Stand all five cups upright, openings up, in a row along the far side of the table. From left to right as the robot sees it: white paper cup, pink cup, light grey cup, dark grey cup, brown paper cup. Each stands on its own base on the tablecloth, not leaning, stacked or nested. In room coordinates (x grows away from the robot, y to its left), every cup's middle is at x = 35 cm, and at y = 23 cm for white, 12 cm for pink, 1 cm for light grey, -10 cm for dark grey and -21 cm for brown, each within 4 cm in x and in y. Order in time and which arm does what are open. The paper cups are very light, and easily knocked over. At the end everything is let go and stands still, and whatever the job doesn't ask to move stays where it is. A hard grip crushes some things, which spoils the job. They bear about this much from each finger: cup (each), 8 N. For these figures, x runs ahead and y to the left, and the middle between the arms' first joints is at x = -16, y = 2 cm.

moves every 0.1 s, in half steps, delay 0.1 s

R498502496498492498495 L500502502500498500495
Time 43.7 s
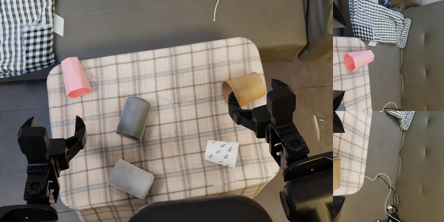C578 R547751323475556579595501530094e582708194 L435752306497556583600501503095e445709172

R497506492496486496495 L501504506498498500495
R498512482493476491500e578484522 L503512514496494500495e478508520
R495516471491468489500e598476528 L502516520494492497495e473512528
R496524461493464487500 L505524529494492499500
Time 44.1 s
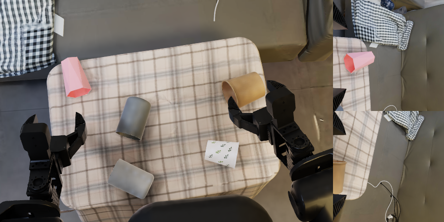C578 R546753319465560572589498545089e592705196 L435754308494558581600500507089e444710176

R489532451491464489500 L504528539494490499500
R488538443491464489500 L508538545494492497500e488522557
R484538440491464489500 L505540549494492497500e478520560
R484544436489466489500 L501546548492492499500
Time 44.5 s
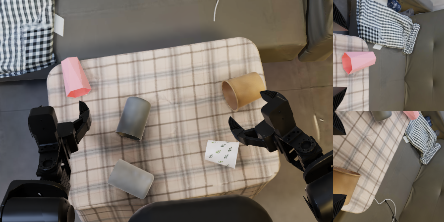C578 R543760308453568557574495567089e606699200 L435762316489562578599500514087e444714185

R482542438491466491500 L505546553494490499500
R490526463494478495500 L505528533496494500500
R491530465495480493500 L507526531496496498500e474504538
R484540454495474491500 L502538538496492498500e469506549
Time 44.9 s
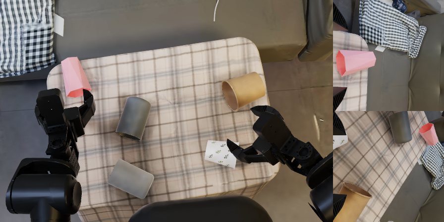C578 R541767299447573544559495580089e614695204 L436769323486565575598499520087e444717195

R486534462494478495500 L499530532496496502500
R487532469494480495500 L505526527496496500500
R487532473495478493500 L501526526496494500500
R487530473495480493500 L506526525496494500500e482500536
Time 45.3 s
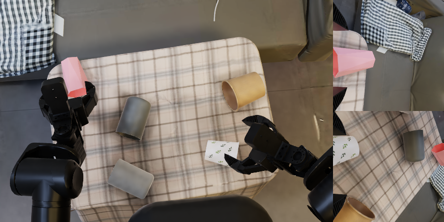C578 R538775291444577531545497589089e617693208 L436775329483567572597500524087e440718203

R491518485498486496500 L502516518e469496527
R491516487496486498500 L498512516498498500500
R493516487496484496500 L501512512
R495514491498484496500 L503510512498496500500
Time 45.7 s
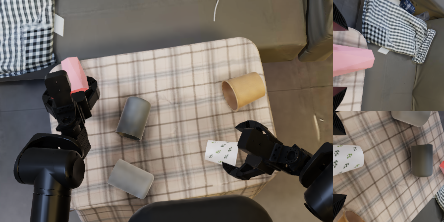C578 R536778288444580523535498593089e618694213 L436778333481568571596500526087e438718208

R493512491498486498500 L503512510e480496520
R495512491496488498500 L503510510498498500500e472494521
R497510494498492498500 L495506506
R498510496498490496500 L501506508498498500500
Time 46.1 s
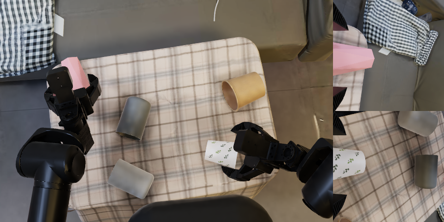C578 R535781287444581517528499596089e619694218 L436780334480569569596500528087e436718211

R495512493496484496500 L501510508
R498508498498490498500 L503506506e483496514
Le479496508
L496500502
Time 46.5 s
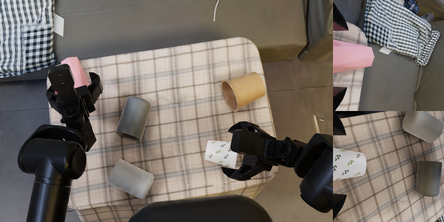C578 R535782286444582512521500598089e619694220 L436781335479570569596500529087e435717213

hold
hold
hold
hold
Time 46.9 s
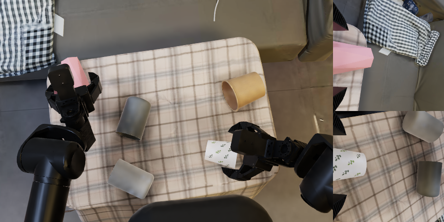C578 R535782286444582512521500598089e619695221 L436781335479570569596500529087e434717214

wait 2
R498506500500500500495 L500506502498498500495
R494512501500498500495 L497512506498498500495
R490524503500498500495 L499524512500500498495
R485534505500500500495 L498534516500500498495e492496523
R486542503500500500495 L496542516498500500495e491494531
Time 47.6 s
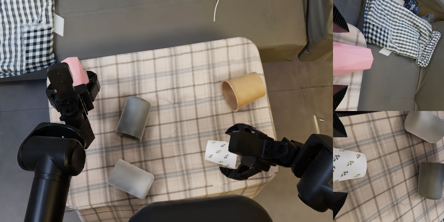C578 R533787286445582511520500598084e617697221 L436786337479570568595499530082e434717216

R483544504500500500495 L492542519498500502495
R485542505500500500495 L494540518498500500495
R485538505500500500495 L498538516500500500495
R490528503500500500495 L499528512500500500495
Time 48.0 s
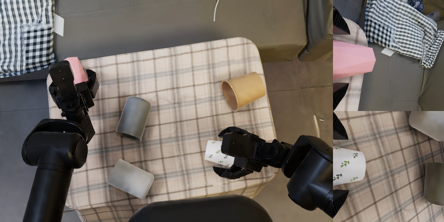C578 R531796286445582511520500598078e612701223 L434794341478570568595500530076e434716222

R492520503500500500495 L503522508498500500495e492494521
R496510504500500500495 L503508506500500500495e488494515
R496502504500500500495 L498502502500500502495
R496498504500500500495 L500500500500500500495
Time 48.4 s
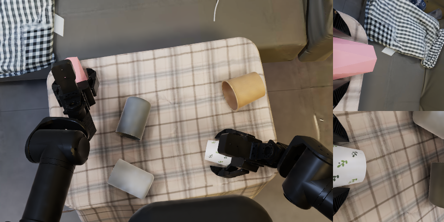C578 R530798286445583511520500598072e610702223 L434797342478571567595500530070e434715225

R498498502500500500495 L500500500500500500495
R498498500500500500495 L500500500500500500495
R498498502500500500495 L500500500500500500495
R500500502500502500495 L500500500500500500495
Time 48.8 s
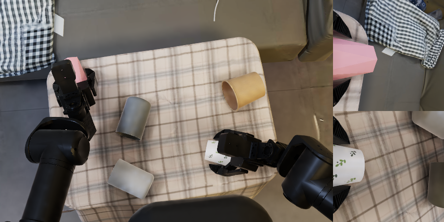C578 R530798287444582511520500598066e610702223 L434797342478571567595500530064e434715225

R500500500500502500495 L500500500500500500495
R502500500500500500495 L500500500500500500495
L500500500500500500495
R502488502 L500488500
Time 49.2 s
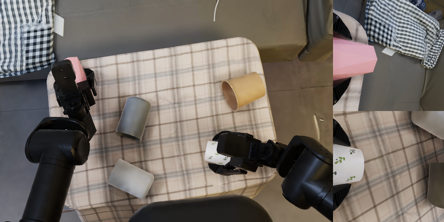C578 R529798286444582511520500598061e611702223 L434797342478571567595500530062e433715225

R502478502 L500478500
R500460502503494492500 L502458502499494494508
R500448502508490485500 L502448498493488485500
R491438513512484481500 L510438503492482479500
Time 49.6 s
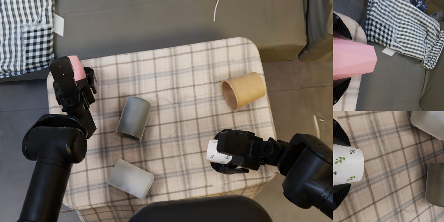C578 R530791287450586512517497598061e612701225 L435790342480574564594496534062e433715225

R490440517512478475500 L516438504490478475500e503498514
R488450519510480477500 L524450504490482477500e502496516
R489464513508484483500 L513458507494486483500
R493484505505492492500 L507478507497492490500
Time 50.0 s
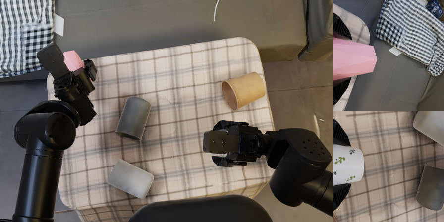C578 R530781291463592512503488599061e613700232 L438781341484582555587485547062e433715226

R496496500 L504492504
hold
hold
hold
hold
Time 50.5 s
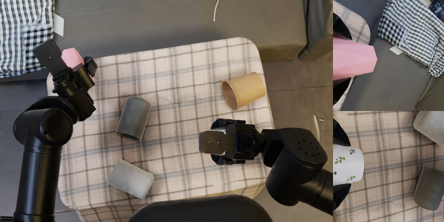C578 R529781291463592513502487599061e613700235 L439779342484582555586484548062e434715227

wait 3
R500498504503496494495 L502500500496494496500
R499498506505492488495 L504498498495490489500
R497496514508486483495 L508496503492482479500
R494498518510482477508 L508496501486476475500e501494526
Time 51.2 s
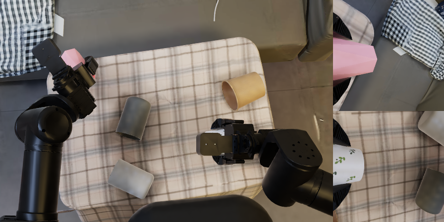C578 R530781292470594514495484599061e611700239 L440780341487586550581479555062e436715229

R491498527512480475500 L516492504487476473500e497492528
R489498531511480475500 L514492503488478475500
R490498541511482473500 L524494502487476473500
R487500547513482473500 L530494503487476471500
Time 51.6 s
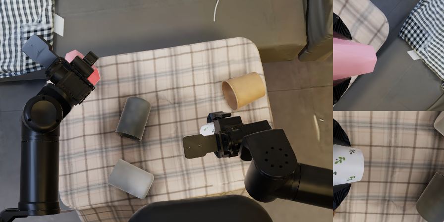C578 R529780298487597519478479595061e605701251 L444779341498592539564471571062e438714234

R487502551513480473500 L532494505487476471500e502492522
R489504553511480473500 L530496503487474473500e494492520
R489504555513480473500 L528500501486476477500
R489504555513480473500 L536502500486478475500
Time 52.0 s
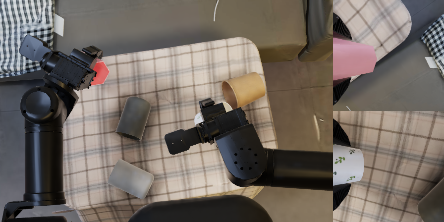C578 R526781309502596526461477589061e596701263 L451778341511595531543468584062e441713238

R489508551511480473500 L536502502487476471500
R489508553513480473500 L532502503487476471500e500492516
R489510553513480473500 L532504501485476472500e492492515
R491512551513480473500 L528508499484478476500
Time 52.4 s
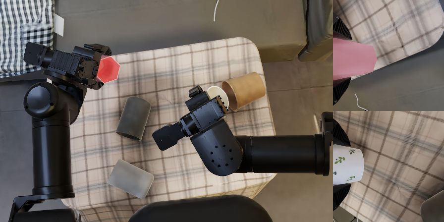C578 R524783319516592536444479580061e586700271 L459778341527593524520470593062e445712241

R491510547513480473500 L530508501486478475500
R492510541511480473500 L530506501487476473500
R493508535511480473500 L522506502485474472500e491494511
R497508530513480471500 L520506502485476470500e483494510
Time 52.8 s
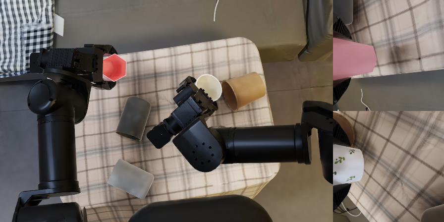C578 R523785328527584546430485570061e576700275 L467780341543588521498478598062e446711244

R498514520513480471500 L506512501486478477500
R499518514511480473500 L506514501486476475500
R499522508511482473500 L504518502487474473500
R499524506511482473500 L500524504487474473500e478488518
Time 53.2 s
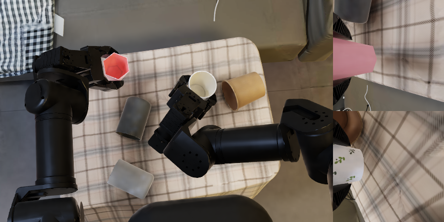C578 R523788331536573558419494558061e569701275 L468783341556580520478491597062e444709246

R500526500508486481500 L498528502490482479500e470486519
R502524500505492488500 L490530497491490491500
R500520500503496492500 L496522500495494493500
R498514500 L498514504
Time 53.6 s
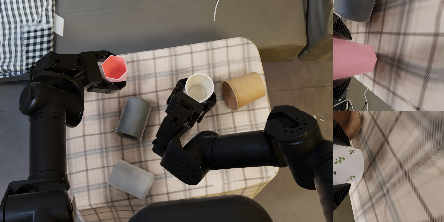C578 R523793331539567563415500552061e563703273 L469788340563574521468500595062e442707250

R498514500 L496514504
R498514500 L496514504e477490510
R498512500 L496512502e475490508
R498510500 L490516495
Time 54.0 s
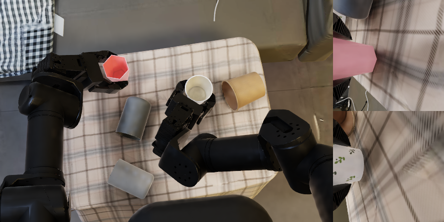C578 R523795331539567564415500552061e561704271 L469790341564574522467500595062e440705252

R498508500e499510486 L496514500
R498504500e501508488 L494508501
R500504498 L496506500
R502504498
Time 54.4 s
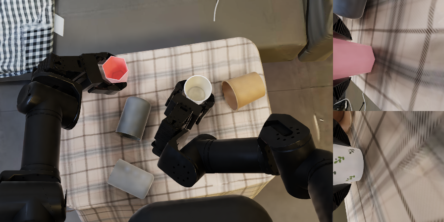C578 R522796331539566564415500552061e560705269 L469791341564574522468500595061e439704253

L496502500
L496502500
hold
hold
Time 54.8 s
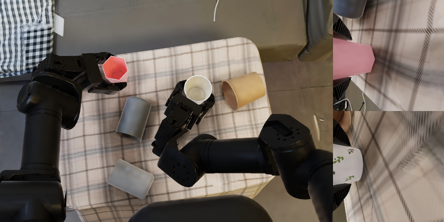C578 R522796331539567564414500552061e560705269 L469791341564574522468500595061e439704253

hold
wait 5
R498500500500500500535 L500502500500500500533
R498500500500500500535 L500502500500500500533
R496498502500498500527 L502500498500500500526
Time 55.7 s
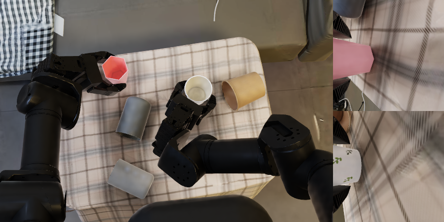C578 R523797331539567563415501552084e560706269 L468792341563574522468500595082e438704253

R498498502500498500511 L502496502500500500511
hold
R502498504
hold
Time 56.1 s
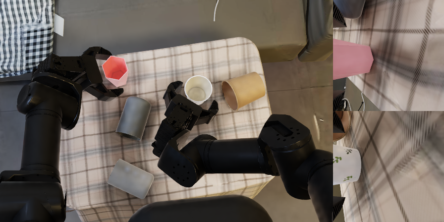C578 R522797331539567563414501552095e561705269 L468792341563574522467500595094e438704253

hold
R495486493 L492480497
R491474487 L482462494
R482452476 L469438491
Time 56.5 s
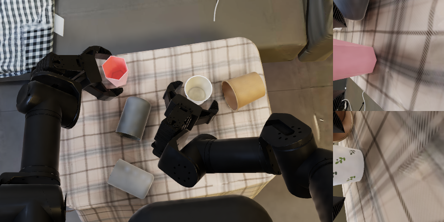C578 R522794330539567563414501551095e562704271 L467788341563575521468500595094e437706250

R479434468 L461424486
R477430468 L468428481e453514449
R481434470 L477444472502502500500e447508451
R500454484499506506500 L495474445502516504500
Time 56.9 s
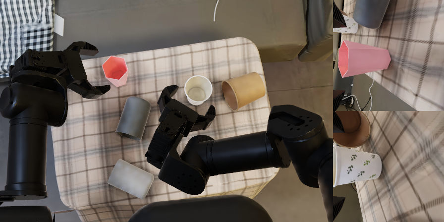C578 R519780323539567563414502551095e567702274 L460773337563574522468500595094e431710240

R514474497499512510500e526500499 L513490429502524504500
R518486504499512506500e521506492 L512502443500518504500
R522492500495514506500 L509502447500516502500e461496468
R530492501495516510500 L512498435500520502500e454492461
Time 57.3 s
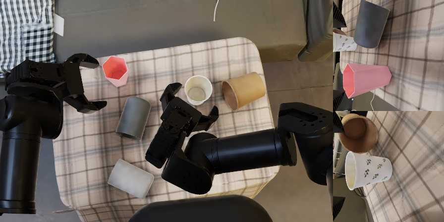C578 R522777323541569559418498558095e571701275 L462771325565575513481499598094e425711232

R538490506497520512500 L510504423499522506500
R538492504497520510500 L518504421500522504500
R540494504495520510500 L516506423500522504500
R544498504495520512500 L516506423500522504500e466490462
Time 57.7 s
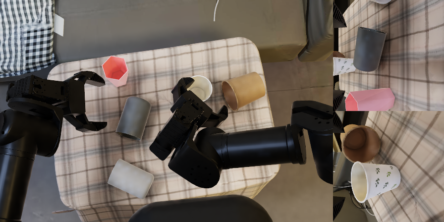C578 R530775324544574552427495568095e576700275 L464772310563577503497498600094e418710224

R526498505499512508500 L509504453498512502500e468486479
R524502504499512506500 L509508453500512502500
R534504505497516510500 L516512439502518502500
R545504508497518510500 L517518425500522504500
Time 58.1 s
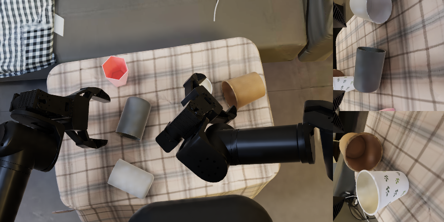C578 R537776325544577546435493575095e581699275 L466773299562578496508498600094e413708219

R528502505497512506500 L511512449498514502500
R524506504497512508500 L513512449498514502500e477488484
R531508507497516510500 L514516437500518502500e474484479
R541508508497518510500 L517520429500520502500
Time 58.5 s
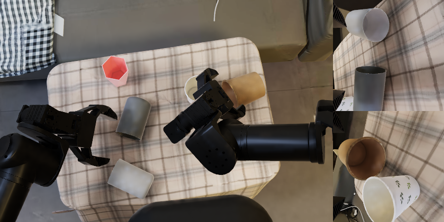C578 R543777326545580540443492581095e585698274 L469776288560580489520499598094e410706215

R528506505499514508500 L515516447500514502500
R522506504499514506500 L512512457500512502500
R518508504497514506500 L510512459500514502500
R522506506497512506500 L510512461500514502500e482486498
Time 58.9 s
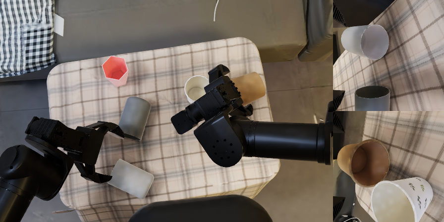C578 R548778327544583534451490586095e588698273 L471779278557580483530499595094e407705212

R518504504499510506500 L509510467500510502500e480486502
R514502501500510504500 L506506477500508502500
R508502501498508504500e501492508 L506504482500508500500
R506502503e501490512 L503502490
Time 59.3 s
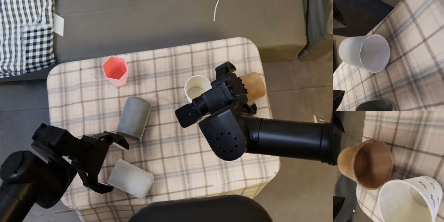C578 R551780327543585530456491590095e589698272 L473780273555581479536500593094e405703211

R506500505502504502500 L501504490500504502500
R506502501500506502500 L501506488500506502500
R508504501500508504500 L504504484500508500500e487490511
R510504503500508504500 L503504486500508502500e487488513
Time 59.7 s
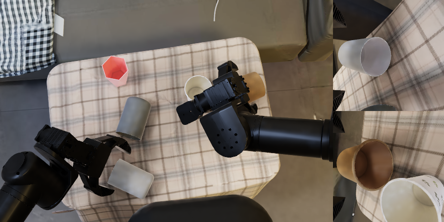C578 R551780327543586529459490591095e589697274 L473781270554581477540500592094e405703212

R508502501500506502500 L501504492500506502500
R504500500e499492510 L504500496
Re499492510
hold
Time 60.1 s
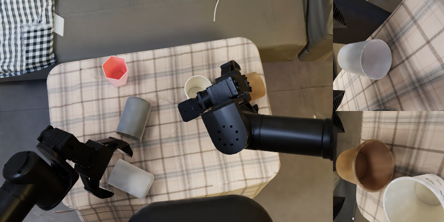C578 R552780327543586528461490592095e590696274 L473781270552581475542500591094e404702213

hold
hold
hold
hold
hold
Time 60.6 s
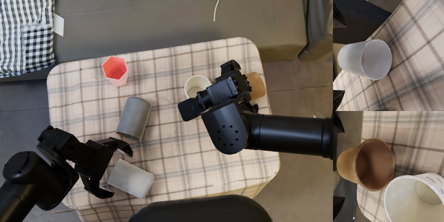C578 R553780327543586528462490592095e589696274 L473781269553581475542500591094e404702213

hold
R502506502
R504510504
R506520505
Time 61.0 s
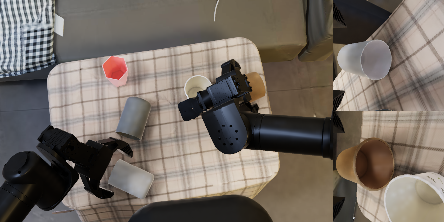C578 R553781328543586528462489592095e589697274 L473781269553581475542500591094e404702213

R506528505
R510536505
R511538507
R511536507
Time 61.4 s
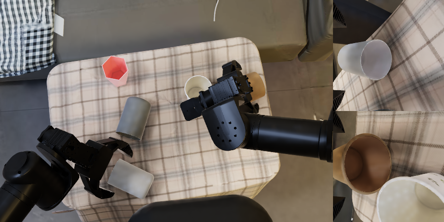C578 R555787329542586528462489592095e588698273 L473781269553581475542500591094e404702213

R510532505
R508526505
R506522503
R504518502
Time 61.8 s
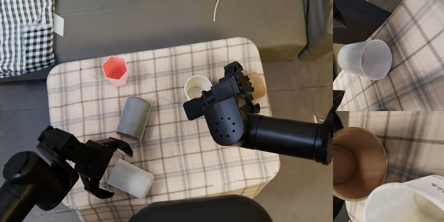C578 R556793331543586528462489592095e586700271 L473781269553581475542500591094e404702213

R502516502
R502514502
R502510500
R502510500
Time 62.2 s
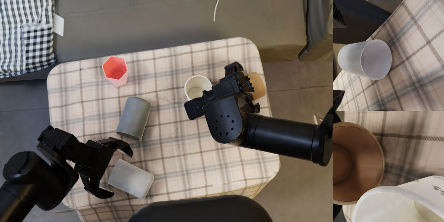C578 R557795331543586528462489592095e585701271 L473781269553581475542500591094e404702213

R500512502
R500508500
R500504500
hold
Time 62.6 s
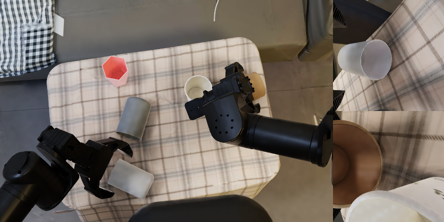C578 R557796331543586528462489592095e584701270 L473781269553581475542500591094e404702213

hold
hold
hold
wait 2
R500500500500500500495 L502506498500500500495
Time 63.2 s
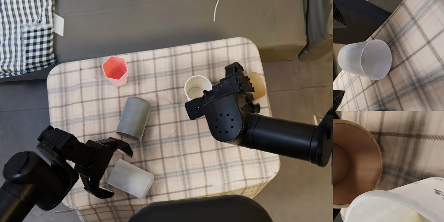C578 R557797332543586528462489592095e584701270 L473781269553581475542500591094e404702213

R500500500500500500495 L504512498502500500495
R500500500500500500495 L508526497502500500495
R500500500500500500495 L515534493500500500495
R500500500500500500495 L519540492498500500495
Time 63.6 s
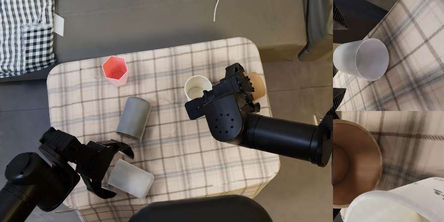C578 R557797332543586528462489592089e584701270 L474786269552582476542500591089e405703213

R500500500500500500495 L519542494500500498495
R500500500500500500495 L517540494500500500495
R500500500500500500495 L515538493500500500495
R500500500500500500495 L514526497500500498495
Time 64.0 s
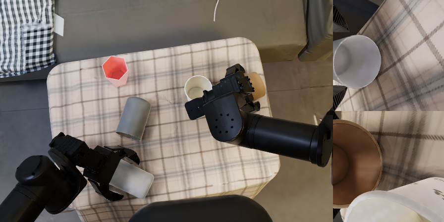C578 R557797332543586528462490592083e584701270 L478794268552582476542500591083e409706214

R500500500500500500495 L508520497500500500495
L506510501500500500495
L506502501500500500495
R500496500 L504500502500500500495
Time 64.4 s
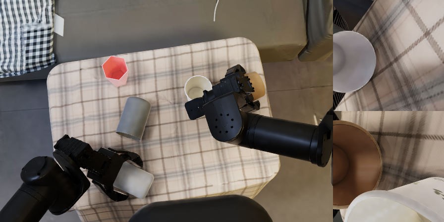C578 R557797332543586528462489592080e584701271 L478796267552582476542500591077e410707215

R500492500 L504498500500500500495
R500482500 L504498500500500500495e493496507
R502474502 L504500498500500498495e493496507
R502468502501504506500 L498500502500502500495
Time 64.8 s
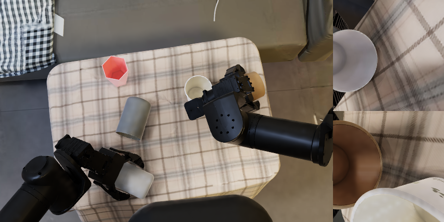C578 R557794331542586527461490592080e586700271 L479796267553582476542500591071e410706216

R502464502503508512500 L498500500500500500495
R501460508502512516500 L500500502500500500495
R497460510502512520500 L502500500500500500495
R495462512504512520500 L500490498500500500495
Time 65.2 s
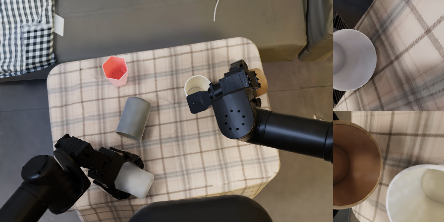C578 R556787332534590526468485594080e592698271 L479796267552582476543500590069e409706216

R495464514504512520500 L500478500500500500508
R495470512502512520500 L500460500508504505500
R499474512502510516500 L500450502513508509500
R499484508501506510500 L504462500510506505500
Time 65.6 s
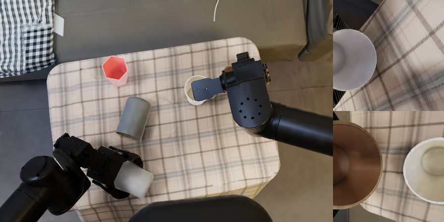C578 R555781334523594525477480595080e597696270 L478790268548585478545497589069e407705214

R502492504 L504472504509506507500
R502496502 L499474508513508511500
R502498500502502502500 L505472509513510507500
R500498500 L504478504510508505500
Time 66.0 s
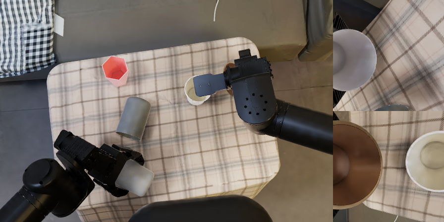C578 R554780335521594525479479596080e598695269 L479784270543589484550492587069e405703213

R502498500 L502482504507504507500
R504496502 L502490502e489490511
L502490502504504502500e488490515
L497490508508506505500
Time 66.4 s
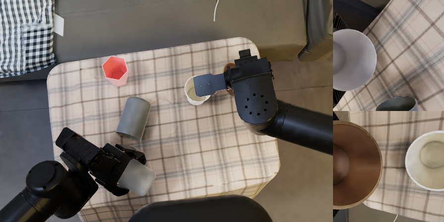C578 R555780335521594525480479596080e598696269 L479782270539591486552491585069e404702214

L503486508508506505500
L502486504507506507500
L502490504506504505500
L502496500
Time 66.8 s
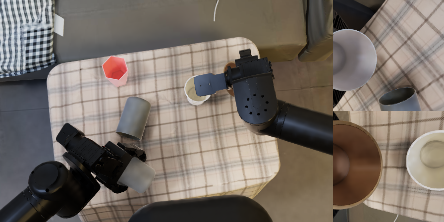C578 R555780335521594525480479596080e598695269 L479779272535593490555488583069e403701215

Le493494507
Le493494507
hold
hold
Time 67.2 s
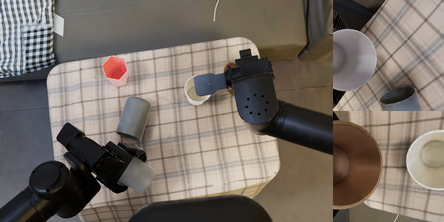C578 R555780335521594525480479596080e599695269 L479779272535593490555489583069e403701216

hold
R498500502499504506495 L501490506506504505500
R498500504501508512495 L501482510511506509500
R497500508502512520495 L506468525519512514500
R495500508503514528508 L509460535525516516500
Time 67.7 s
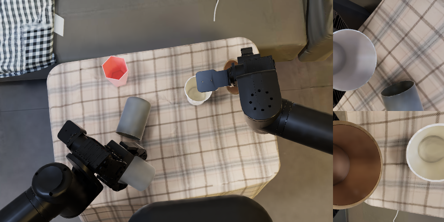C578 R554780336514596525487477596080e600696267 L478776275528596496560486579069e403701218

R492498515503516530500 L515458552526516517500
R490498517501516530500 L516464560524516518500e513502550
R493498513502508518500 L512478541517510512500e506496543
R495500514502508516500 L512484545515510510500
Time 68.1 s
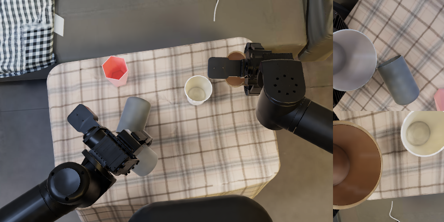C578 R553779340499596526502474596080e603697262 L481769285517598510569481570069e406702225

R486504515502510520500 L510488559517512514500
R490502517502510520500 L512488563517510514500
R488504515500510520500 L510492561517510514500
R490504519502512520500 L512494565519512514500
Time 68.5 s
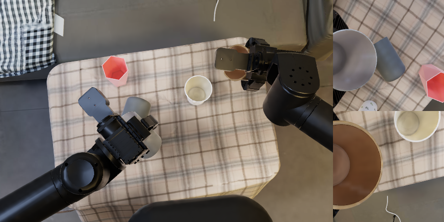C578 R551779343487595528514474595080e603699259 L483767297509597521576480561069e409702233

R488504519502510520500 L511492567517512514500e519490552
R488508517502510520500 L511496567517510514500e521488552
R490508521502512522500 L511496575521512514500
R490510517502510522500 L512498565519512514500
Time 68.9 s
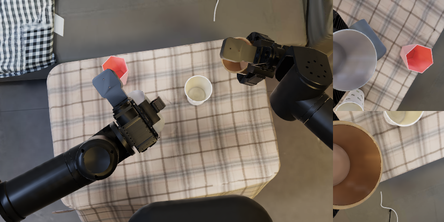C578 R549780347475592531526475593080e602701257 L485766311502594534583480552069e414701242

R492510519502510520500 L510500565517510514500
R490512517502512522500 L513504570519510514500
R490510519502512520500 L509504567519510514500
R492512515502512520500 L510508565517512516500
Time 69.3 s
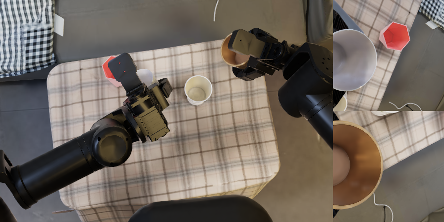C578 R548781352464586536537478590080e600703255 L488766325496589546589482543069e420700249

R488510517502512522500 L511510571519512516500
R493512511500510520500 L510508563517510514500
R493512513502512524500 L508518557521512516500
R493512513503516528500 L508526563524514518500
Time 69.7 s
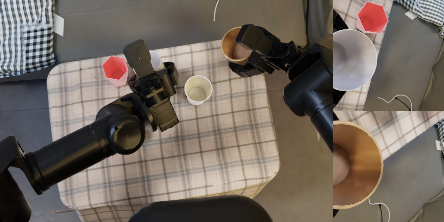C578 R545782355454579540548484586080e597706253 L490767339491580559594486532069e427700254

R497512506502510518500 L504524537515508514500
R498516502502510518500 L501528532517508514500
R493518505503514526500 L506540539524514518500
R498530498501516530500 L503552526522516520500
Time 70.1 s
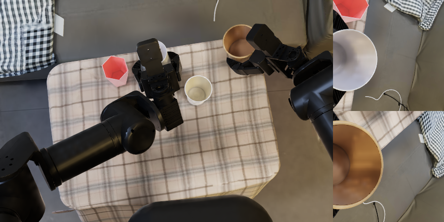C578 R544785357445569547558491581080e594708251 L492773348489568572597493522069e433701256

R500530498501516530500 L499554512520514520500
R502522496500512516500 L496536502511508513500
R502522496499506508500 L498534496504502504500
R496518500501504508500 L502530502e526516484
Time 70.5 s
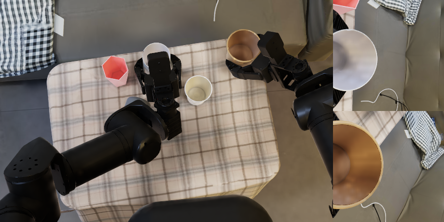C578 R545789357440561552565499576080e590710250 L491780350488560579599499516069e440704254

R496520500501504508500 L500534496502502502500
R496516500 L498528496
R498512500 L496520500
R496510500 L500516500
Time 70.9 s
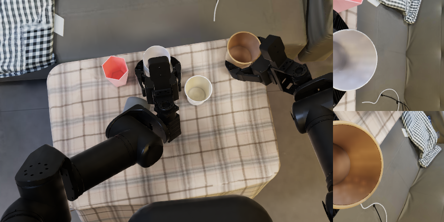C578 R545793357439559554567501574080e587710252 L492786349488559580599500515069e444706253

R494510497 L500516500
R492508497 L500512500
R492508497 L500510498
R492508497 L500512500
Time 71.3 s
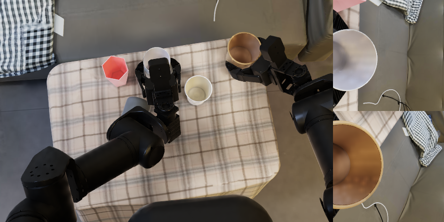C578 R545794358439559554567501574080e586710253 L491789349488559580599500515069e446706252

R492508495 L502510500
R492504497
R492500497
R492500497
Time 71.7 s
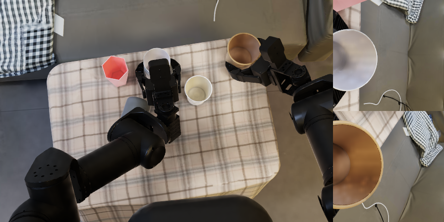C578 R546795357439559554567501574080e585710254 L491790349488559580599500515069e447706252

R492500497
R492500495
R494500497
R496500498
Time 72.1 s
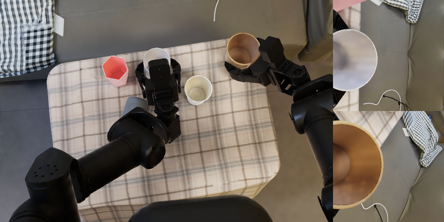C578 R545795357439558554566501575080e585710254 L491790349488559580599500515069e447706252

hold
hold
hold
R500500500500500500516 L500500500500500500521
R500500500500500500516 L500500500500500500521
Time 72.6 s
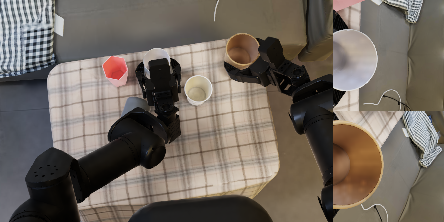C578 R545795357439558554566501575082e585710254 L492790349488559580599500515072e447706252

R500500500500500500512 L500500500500500500516
R500500500500500500506 L500500500500500500507
hold
hold
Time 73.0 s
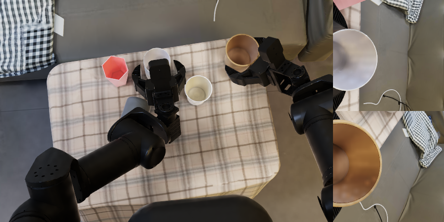C578 R545795357439558554566501575095e585710254 L492790349488559580599500515090e446706252

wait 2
R500498498 L501484488
R502498498 L502466476
R513492491 L507452465
R523486486 L512442461500502500500
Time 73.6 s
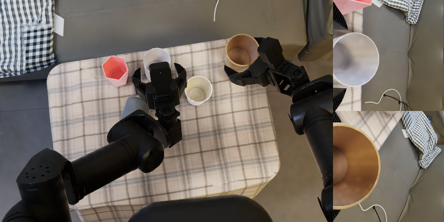C578 R544794356438558553566501575095e587710252 L492785344487559579599500515090e441706251

R525484486 L516446463
R528478481 L520452460504514498500
R535470473 L525456452506526499500
R530478481 L513472465502518500500
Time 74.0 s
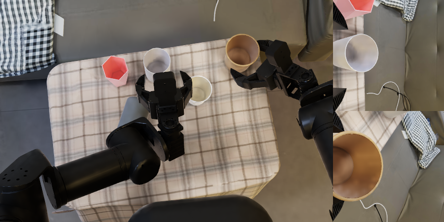C578 R549790352438558553566501575095e592710246 L496775335495558581600500506090e432705249

R528474481 L523482472504522498500e469498485
R533464475 L535490467506530499500e470500481
R537460475 L536506459504532500500
R526460482 L542506462504532500500
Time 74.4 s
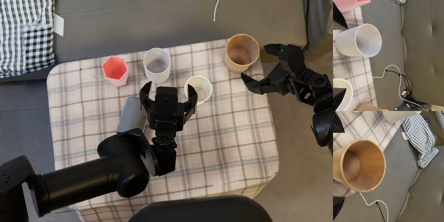C578 R555783347439558553566501575095e599709239 L504773328513555582599499486090e425704247

R513476491 L522504478502520500500
R508482497 L517504488502516500500
R506482497 L523504488504520500500
R510480501 L521506486504518500500
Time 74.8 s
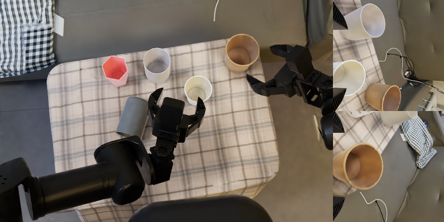C578 R556778346438558553566501575095e602708235 L511774323526554580595499470090e423703247

R508486501 L509506493502510500500
R506490501 L509504495502512500500
R506490499 L508504497504514500500
R506490499 L504506500504514502500
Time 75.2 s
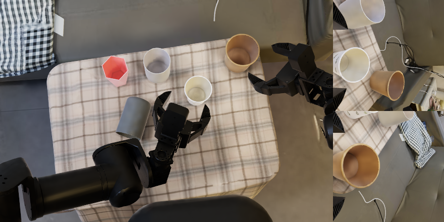C578 R556776346438558553566501575095e603707234 L514776321535552578592499460090e423703247

R508492501 L504506498502512500500
R506494501 L502502500502510500500e494500495
R506492501 L504504500504512500500
R506492501 L504506502504514500500
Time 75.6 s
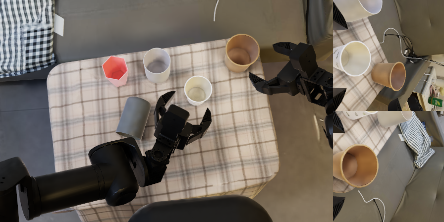C578 R556775346438558553566501575095e604707233 L517776320542550575587499451090e422702247

R508496501 L498506504502508502500
R506498501 L493502505
R506500501 L494498503
R506500501 L496498504
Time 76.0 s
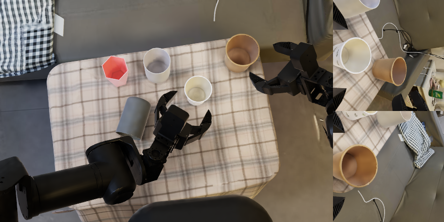C578 R557774346438558553566501575095e604706233 L517777320545550574585500448090e422702247

R506500501 L496498504
R504500500 L496498504
L496498504
hold
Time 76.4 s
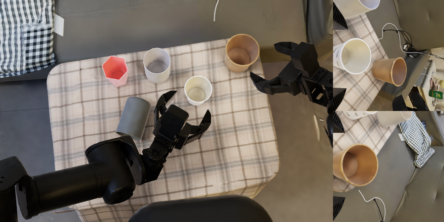C578 R557774346439558553566501575095e605706233 L517777320545550574585500448090e421702247

hold
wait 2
L502504504
L503510506
L507518513
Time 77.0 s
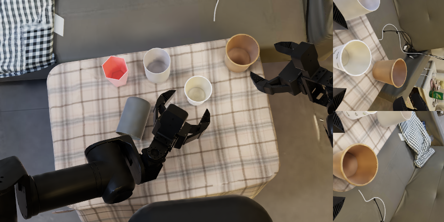C578 R557774346439558554566501575095e605706233 L516778321544550574586501448090e422702247

L512524517
L514530521
L516534524500500498500
L514532521
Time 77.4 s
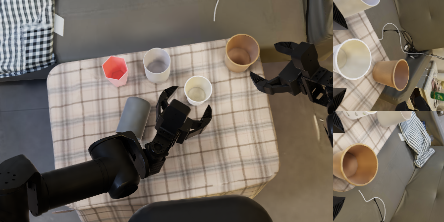C578 R557774346439558553566501575095e605706233 L519783326545550574585500448090e428704248

L510530517
L511522515
L511518511
L509514509
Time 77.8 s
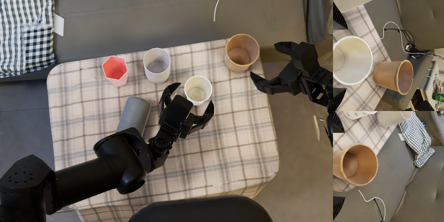C578 R557774346439558553566501575095e605706233 L520788329545550574586501448090e434706248

L507514507
L507512507
L508508503
L508508503
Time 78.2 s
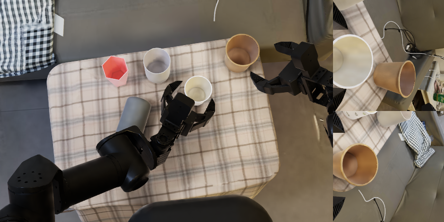C578 R557774346439558553566501575095e605706233 L521790331544550574586501448090e438707248

L508510505
L508506503e511508489
L504502500e505508488
L502502496
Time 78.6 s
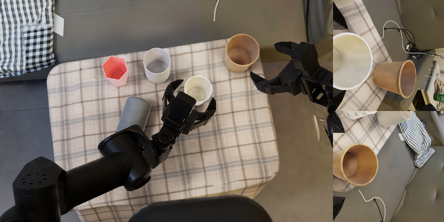C578 R557774346439558553566501575095e605706233 L522791332545550574586501448090e439708248

L504502498
L504502496
L502502498
hold
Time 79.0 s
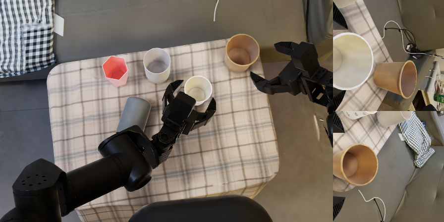C578 R557774346439558553566501575095e605706233 L522792331545550574586500448090e440708247

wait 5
L500500500500500500495
L500500500500500500495
L500500500500500500495
L500500500500500500495
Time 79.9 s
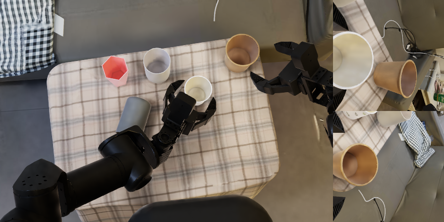C578 R557774346439558553566501575095e605706233 L522792331545550574586500448085e440708247

L500500500500500500495
L500500500500500500495
L500500500500500500495
L500500500500500500495
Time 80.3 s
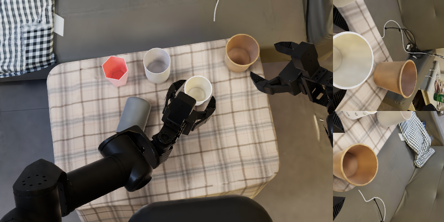C578 R557774346439558553566501575095e605706233 L522792331545550574586500448080e440708247

L500500500500500500495
L500500500500500500495
L500500500500500500495
L500500500500500500495
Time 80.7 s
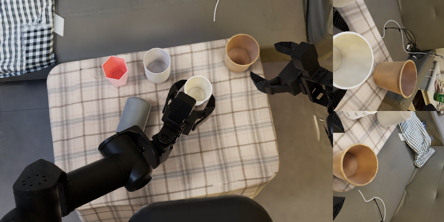C578 R557774346439558553566501575095e605706233 L522792331545550574586500448074e440708247

L500500500500500500495
L500500500500500500495
L500500500500500500495
L500500500500500500495
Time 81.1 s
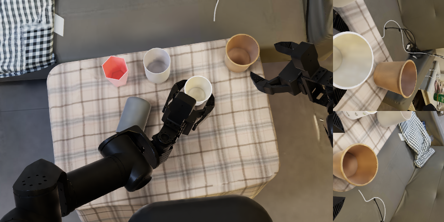C578 R557774346439558553566501575095e605706233 L522792331545550574586500448068e440708247

L500500500500500500495
L500500500500500500495
hold
hold
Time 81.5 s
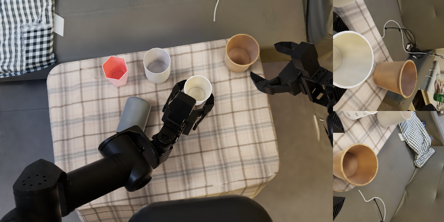C578 R557774346439558553566501575095e605706233 L522792331545550574586500448064e439708247

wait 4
L500488498
L500478500
L496458504
L493444505
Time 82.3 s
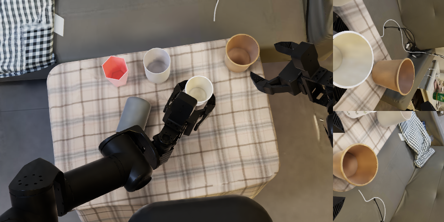C578 R557774346439558553566501575095e605706233 L522788331545550574586500448064e436707248

L487436505
L482434504
L479450506
L483460506500502498500e468490495
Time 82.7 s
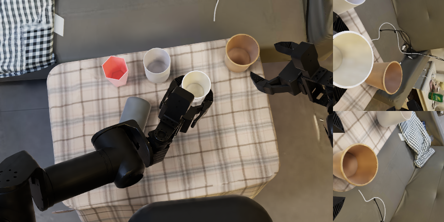C578 R557774346439558553566501575095e605706233 L519777331545550574585500448064e427703249

L489480505e483498492
L494494503
hold
hold
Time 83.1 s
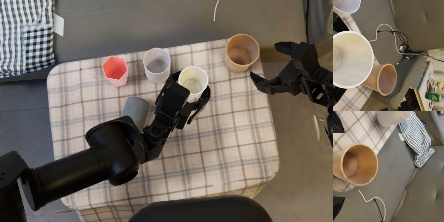C578 R557774346439558553566501575095e605706233 L518774332546550574585499448064e424702249

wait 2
R496500498503494494500 L500486496500500500495
R494500495503486488500 L501474494500498500508
R483500492506478482500 L495454489
R473496491510472479500 L489440485
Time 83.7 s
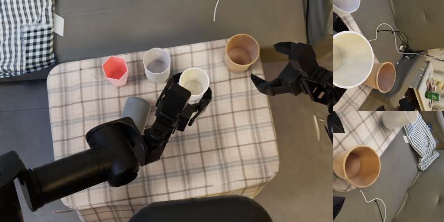C578 R557775345440563550560494580095e606705235 L518770329545551573585499448064e421701248

R461496486510468477500 L474440481
R458498482510468477500 L462446478
R448498479510470479500 L444468480
R442498474508470479500 L435482484
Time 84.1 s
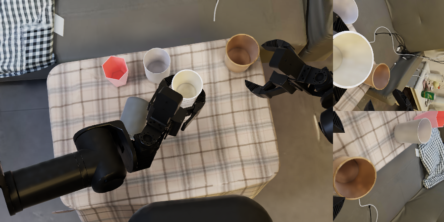C578 R550774341441570541539479590095e609703238 L511760325545550574585499448064e412697246

R460498482505480486500 L453494491e465490470
R462498482505484488500 L452496493e469492469
R454502475506480484500 L440496492
R446498475505480486500 L432500497
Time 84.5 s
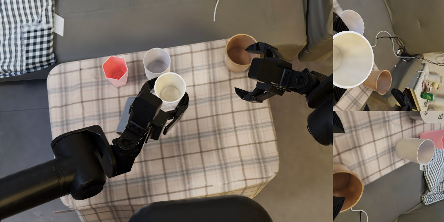C578 R541774337444575536522472593095e609702240 L499759323545550574585499448064e403693240

R446498475506480484500 L436500500
R442500472506478482500 L432500501
R442498474505480486500 L432502501
R442498474505480486500 L435502504
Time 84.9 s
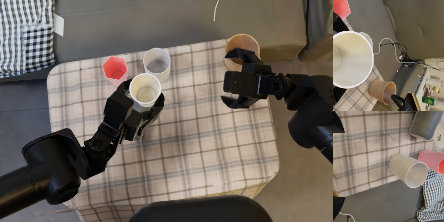C578 R531775332449580531505466594095e608702243 L486759323545550574585499448064e396688235

R439500470506478484500 L433502507
R440498472505480486500 L429506511502498502500
R442498472505480486500 L428508515e483488472
R440498472506478484500 L426508515e484490474
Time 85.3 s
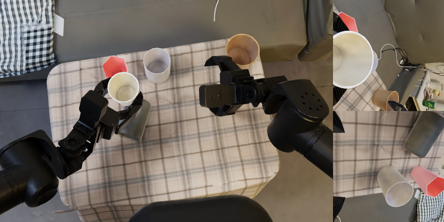C578 R521775327454585528488463592095e604704247 L473760324546549574585499447064e391684230

R438498472506478484500 L426510515
R440498474507480487500 L426512519
R440500472507480487500 L428514521
R441500470506478484500 L423514523
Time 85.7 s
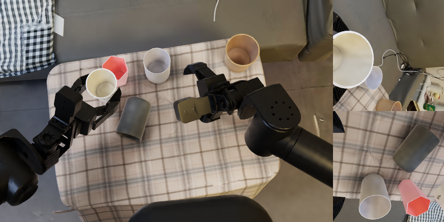C578 R510775322461588526470461587095e598705252 L459762327546549574585499447064e389682227

R439498470506478484500 L427520527
R436500472506478482500 L429526531
R446502473506480484500 L443524527
R442500472506478484500 L455532530
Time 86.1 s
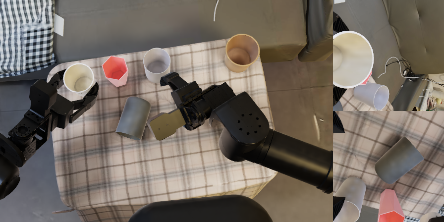C578 R498774316467591524453462579095e590707258 L446766332545550574585500448064e389682228

R439502470506474478500 L456542534
R452500479505480486500 L468532523
R460502482508480485500 L478534520
R454504477508474479500 L488544523500498502500
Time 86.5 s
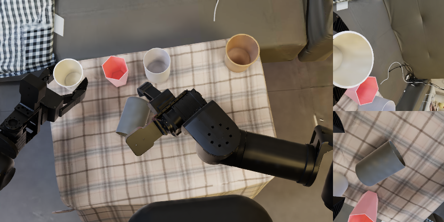C578 R490775312477594524437466570095e580707263 L440773337545550574585500448064e394687231

R442508472508468477500 L490554515e539544510
R457514484510468477500 L493550507e540542506
R475512489506480484500 L494534501
R482512494505484486500 L494528501
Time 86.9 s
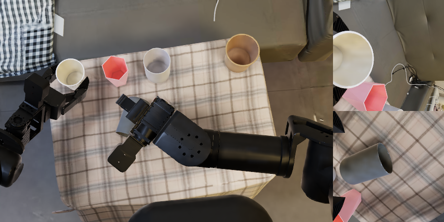C578 R481776308485596525421473555095e571706268 L440782339544551574586500448064e400694233

R484516496506480484500 L496528504
R482516494506480484500 L498530500
R490508499505488490500 L498518500
R494508497503488492500 L498514502
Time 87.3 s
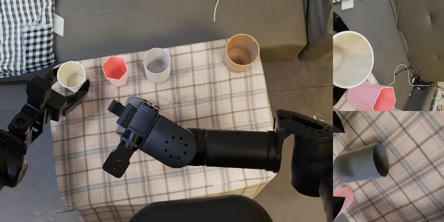C578 R479779307491596528413479545095e566704271 L439787339544550574586501449064e404697234

R496510500503484488500 L500514502
R494510499505484488500 L500516500
R494510499505484488500 L498516500
R496508498503488490500 L498510500
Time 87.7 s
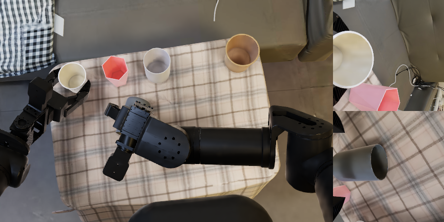C578 R478781308496595529408485536095e563703273 L439790340544550574586501449064e407699235

R496506500503488490500 L498510502
R498508500505486488500 L500512502
R498506500503490492500 L500508500
R498504498
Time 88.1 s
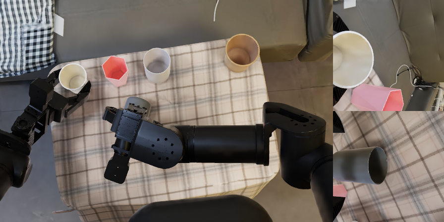C578 R478782308500595531405490529095e561702274 L439792339544550574586501449064e409700236

hold
hold
hold
hold
hold
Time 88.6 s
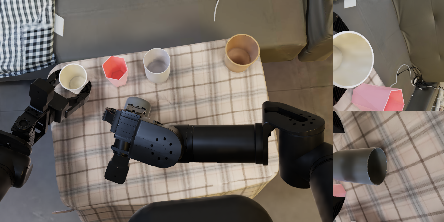C578 R478782308500595531405490529095e560702274 L439792340544550574586501449064e409700236

hold
R498506502500500500495 L498500500502500500525
R498512504500500502495 L498500500500500500525
R497524506500500502495 L502502500500500500520
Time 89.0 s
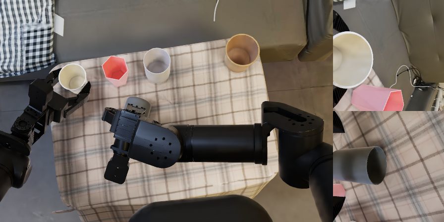C578 R477783308499595531405489528092e559702274 L439792339544550575586501449080e409700236

R497536506500500500495 L504498502500502500508
R499542506500500498495
R499546508500500500495
R501544508500500500495 L498496498
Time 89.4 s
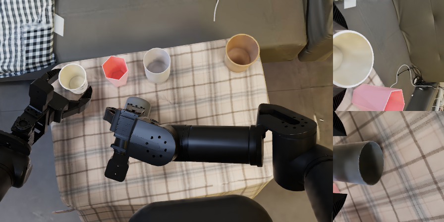C578 R476791310498595532405488528086e556703273 L439792340544550574586501448089e408700236

R503542506500500498495 L496494496
R502530504498500498495 L493490491
R502522502498500500495 L493486487
R502510502500500500495 L492482483
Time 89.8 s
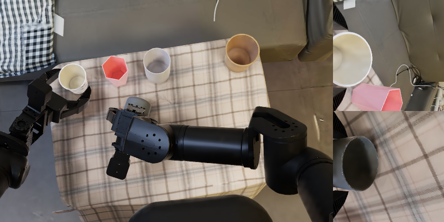C578 R476797312498595532405489528080e553703271 L438789339544550574586501448089e406698234

R502504498500502500495 L492482479
R500500498500500500495 L490482477
R500500498500500500495 L490480477
R500500500500502500495 L490478477
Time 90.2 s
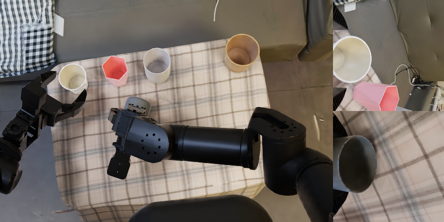C578 R476798311498595531405489528074e553703271 L436785335544550574586501448089e399694231

R500500500500502500495 L490476477
R500500500500500500495 L490478477
R502500502500500500495 L490478477
R502500502500500500495 L492480479
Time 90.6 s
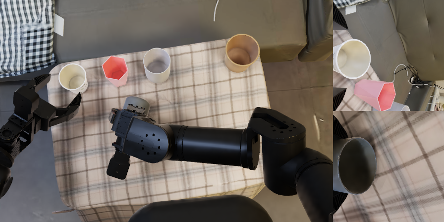C578 R476798311498595531405489528069e553703271 L434779331544550574586501448089e394689227

L492482479
R502490500 L494486481
R502478500 L493490485
R498458504501508508508 L495494489
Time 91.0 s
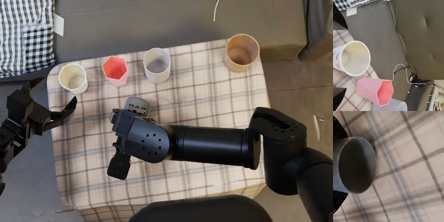C578 R477796311499595531404490528069e555703271 L432775328545550574585501448089e391686224

R497446508501514514500 L497498492
R500464504501510510500 L499502494
R502472504501510512500 L499502494
R506472505499512514500 L499502494
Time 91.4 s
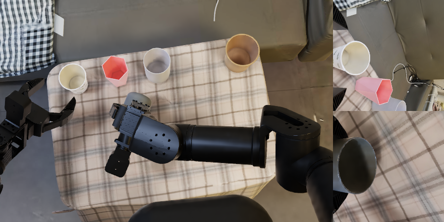C578 R477788312494595532408482535069e560703272 L432775328545550574585501448089e390685224

R505472509501512514500 L498502496
R501476506501510512500 L498502496
R502480504499508508500 L496502496
R502488504500504504500 L498502496
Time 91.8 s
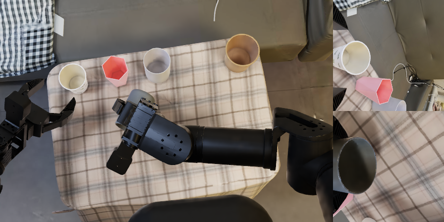C578 R478784313489594533413475542069e565704271 L432775327544550574585501448089e390685223

R502490504499504506500
R504488504499508508500
R505486509501510508500
R503486506501508508500
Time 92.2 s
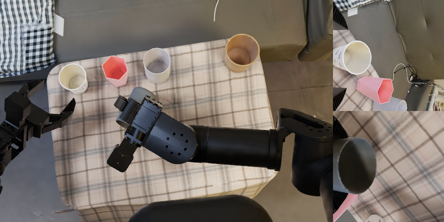C578 R479781314486593533416472546069e567704271 L432775327544550574585501448089e390685223

R502490504499506506500
R500494502
R498496502e503494508
Re501494508
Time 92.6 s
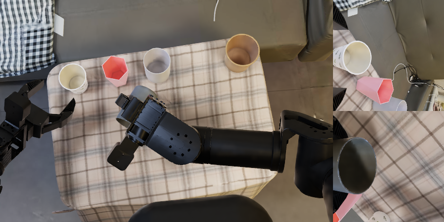C578 R479781314485593533418470548069e569705270 L432775327544550574585501448089e390685223

R500498504
hold
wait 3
R500498498501504506500
R502498498501510512500
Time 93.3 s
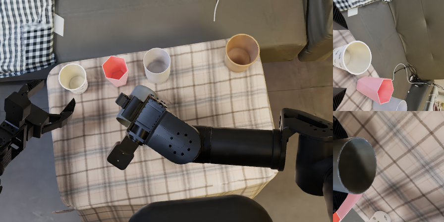C578 R479780315483592534419468548069e570705270 L432775327544550574585501448089e390685223

R509500493500520520500
R511498493499526526500
R515498487497528526500
R519496490499528528500
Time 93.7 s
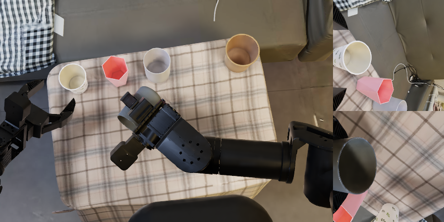C578 R481779314474589538434455561069e575708263 L432775327544550574585501448089e390685223

R523496494499528528500
R527498495497528526500
R528494503499528528500
R531496507499528528500
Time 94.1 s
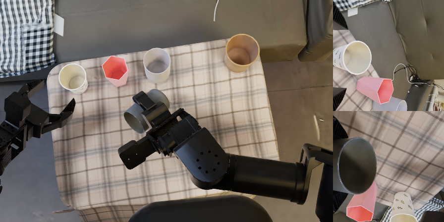C578 R485778313464582544458443571069e582711253 L432775327544550574585501448089e390685223

R539496512499528526500
R539496516499528526500
R540496520499528528500
R540496522499528528500
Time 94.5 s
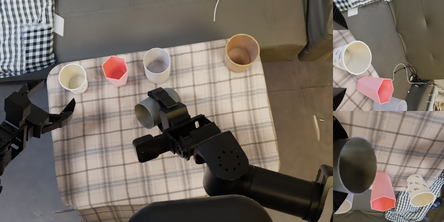C578 R493777317458574553486437577069e587713243 L432775327544550574585501448089e390685223

R538496524499526526500
R536498526499526526500
R537498530499528528500
R537500532499528528500
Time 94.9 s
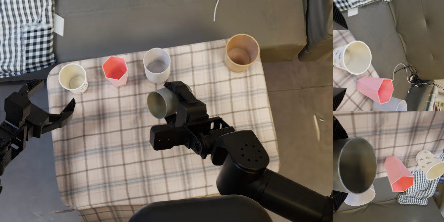C578 R500776323455565561514437577069e590713234 L432775327544550574585501448089e390685223

R537502534499526526500
R537502536499526526500
R536502538499528528500
R536504540499528528500
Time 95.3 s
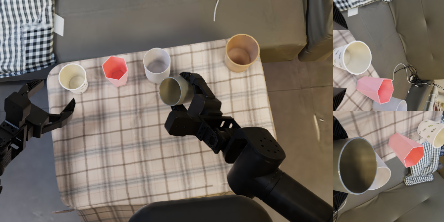C578 R507775330455555570541443571069e589714228 L432775327544550574585501448089e390685223

R534506542499528526500
R534506544499528526500
R528506541499526528500
R528506539501528528500
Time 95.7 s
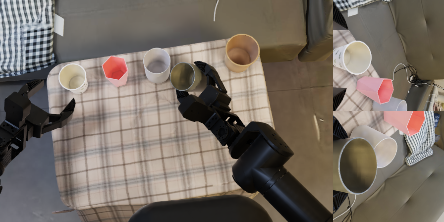C578 R514776339460547579565454561069e584715226 L432775327544550574585501448089e390685223

R522506538501528528500e481506512
R519508536499526528500e484504521
R512502537499524526500
R509502533499526526500
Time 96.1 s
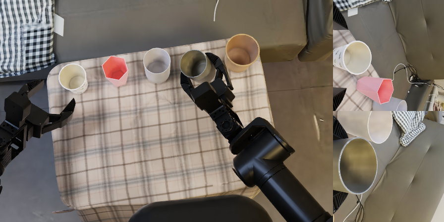C578 R518777347467539586584469546069e579717228 L432775327544550574585501448089e390685223

R507506533501528526500
R505512531501528528500e471504531
R502522524499528528500e472500539
R494526520499524526500
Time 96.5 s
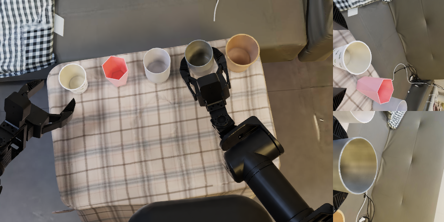C578 R520779353479533592596487526069e571718232 L432775327544550574585501448089e390685223

R489530509500518520500
R497530506501512512500
R504524504499508508500e491496533
R500518502500504504500e505496533
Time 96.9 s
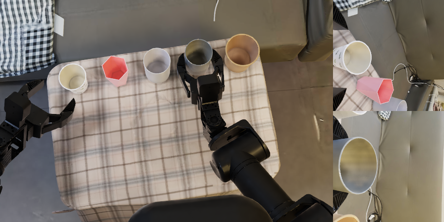C578 R519784355486531594599499515069e564717238 L432775327544550574585501448089e390685223

R494512501
R494514499
R496512500
R494510499e502496522
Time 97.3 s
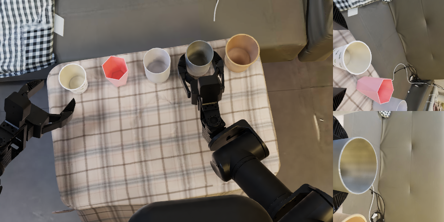C578 R519787355486531594599498515069e564717242 L432775327544550574585501448089e390685223

R494510499e504494524
R494504501
R496502500
hold
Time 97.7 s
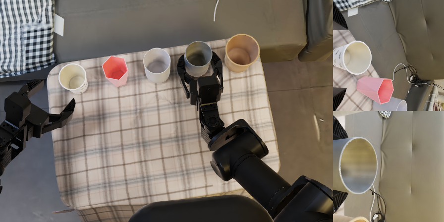C578 R519788355486531594599499516069e563716245 L432775327544550574585501448089e390685223

hold
hold
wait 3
R498500498498500502518
R498500498498500500518
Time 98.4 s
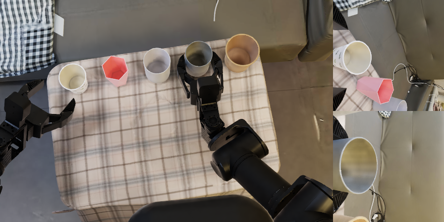C578 R519788355485531594599500515072e563716245 L432775327544550574585501448089e390685223

R500500500500500500514
R502502500500500500506
hold
R498496502
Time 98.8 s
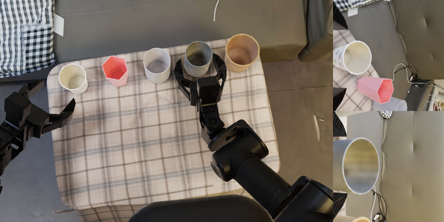C578 R519789355485531594599499516087e564716245 L432775327544550574585501448089e390685223

hold
hold
R503486486
R505474470
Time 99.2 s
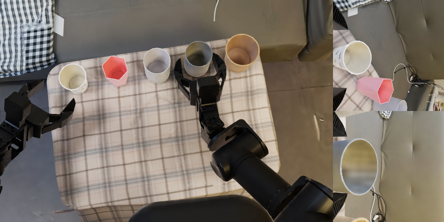C578 R519787354486531594599499515087e567716242 L432775327544550574585501448089e390685223

R507460446
R507448430
R505448432e579492453
R502454442e565488468
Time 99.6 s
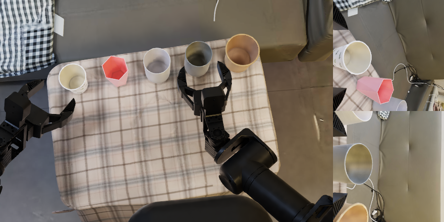C578 R522777343487531594599499514087e578716233 L432775327544550574585501448089e390685223

R498472464
R496490480
R501500492
R500504496
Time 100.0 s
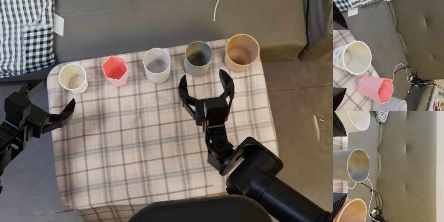C578 R521773338485530594599500516087e585715230 L432775327544550574585501448089e390685223

R500506496
R500504496
R500504498
R500504498
hold
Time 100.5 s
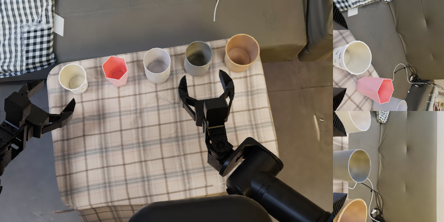C578 R521773338485531594599500516087e585715230 L432775327544550574585501448089e390685223

hold
hold
hold
hold
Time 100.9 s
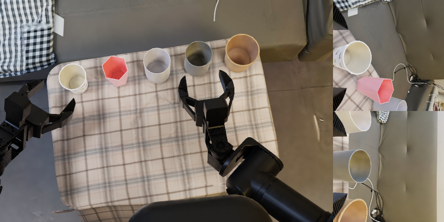C578 R521773338485531594599500516087e585715230 L432775327544550574585501448089e390685223

hold
hold
hold
hold
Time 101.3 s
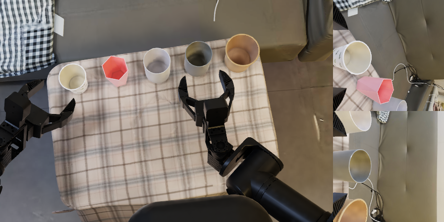C578 R521773338485531594599499516087e585715230 L432775327544550574585501448089e390685223

hold
hold
hold
hold
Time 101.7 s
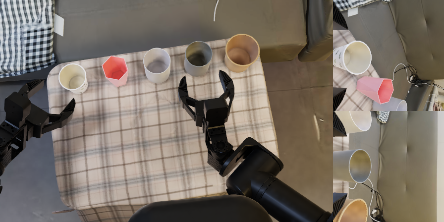C578 R521773338485531594599499516087e585715230 L432775327544550574585501448089e390685223

done
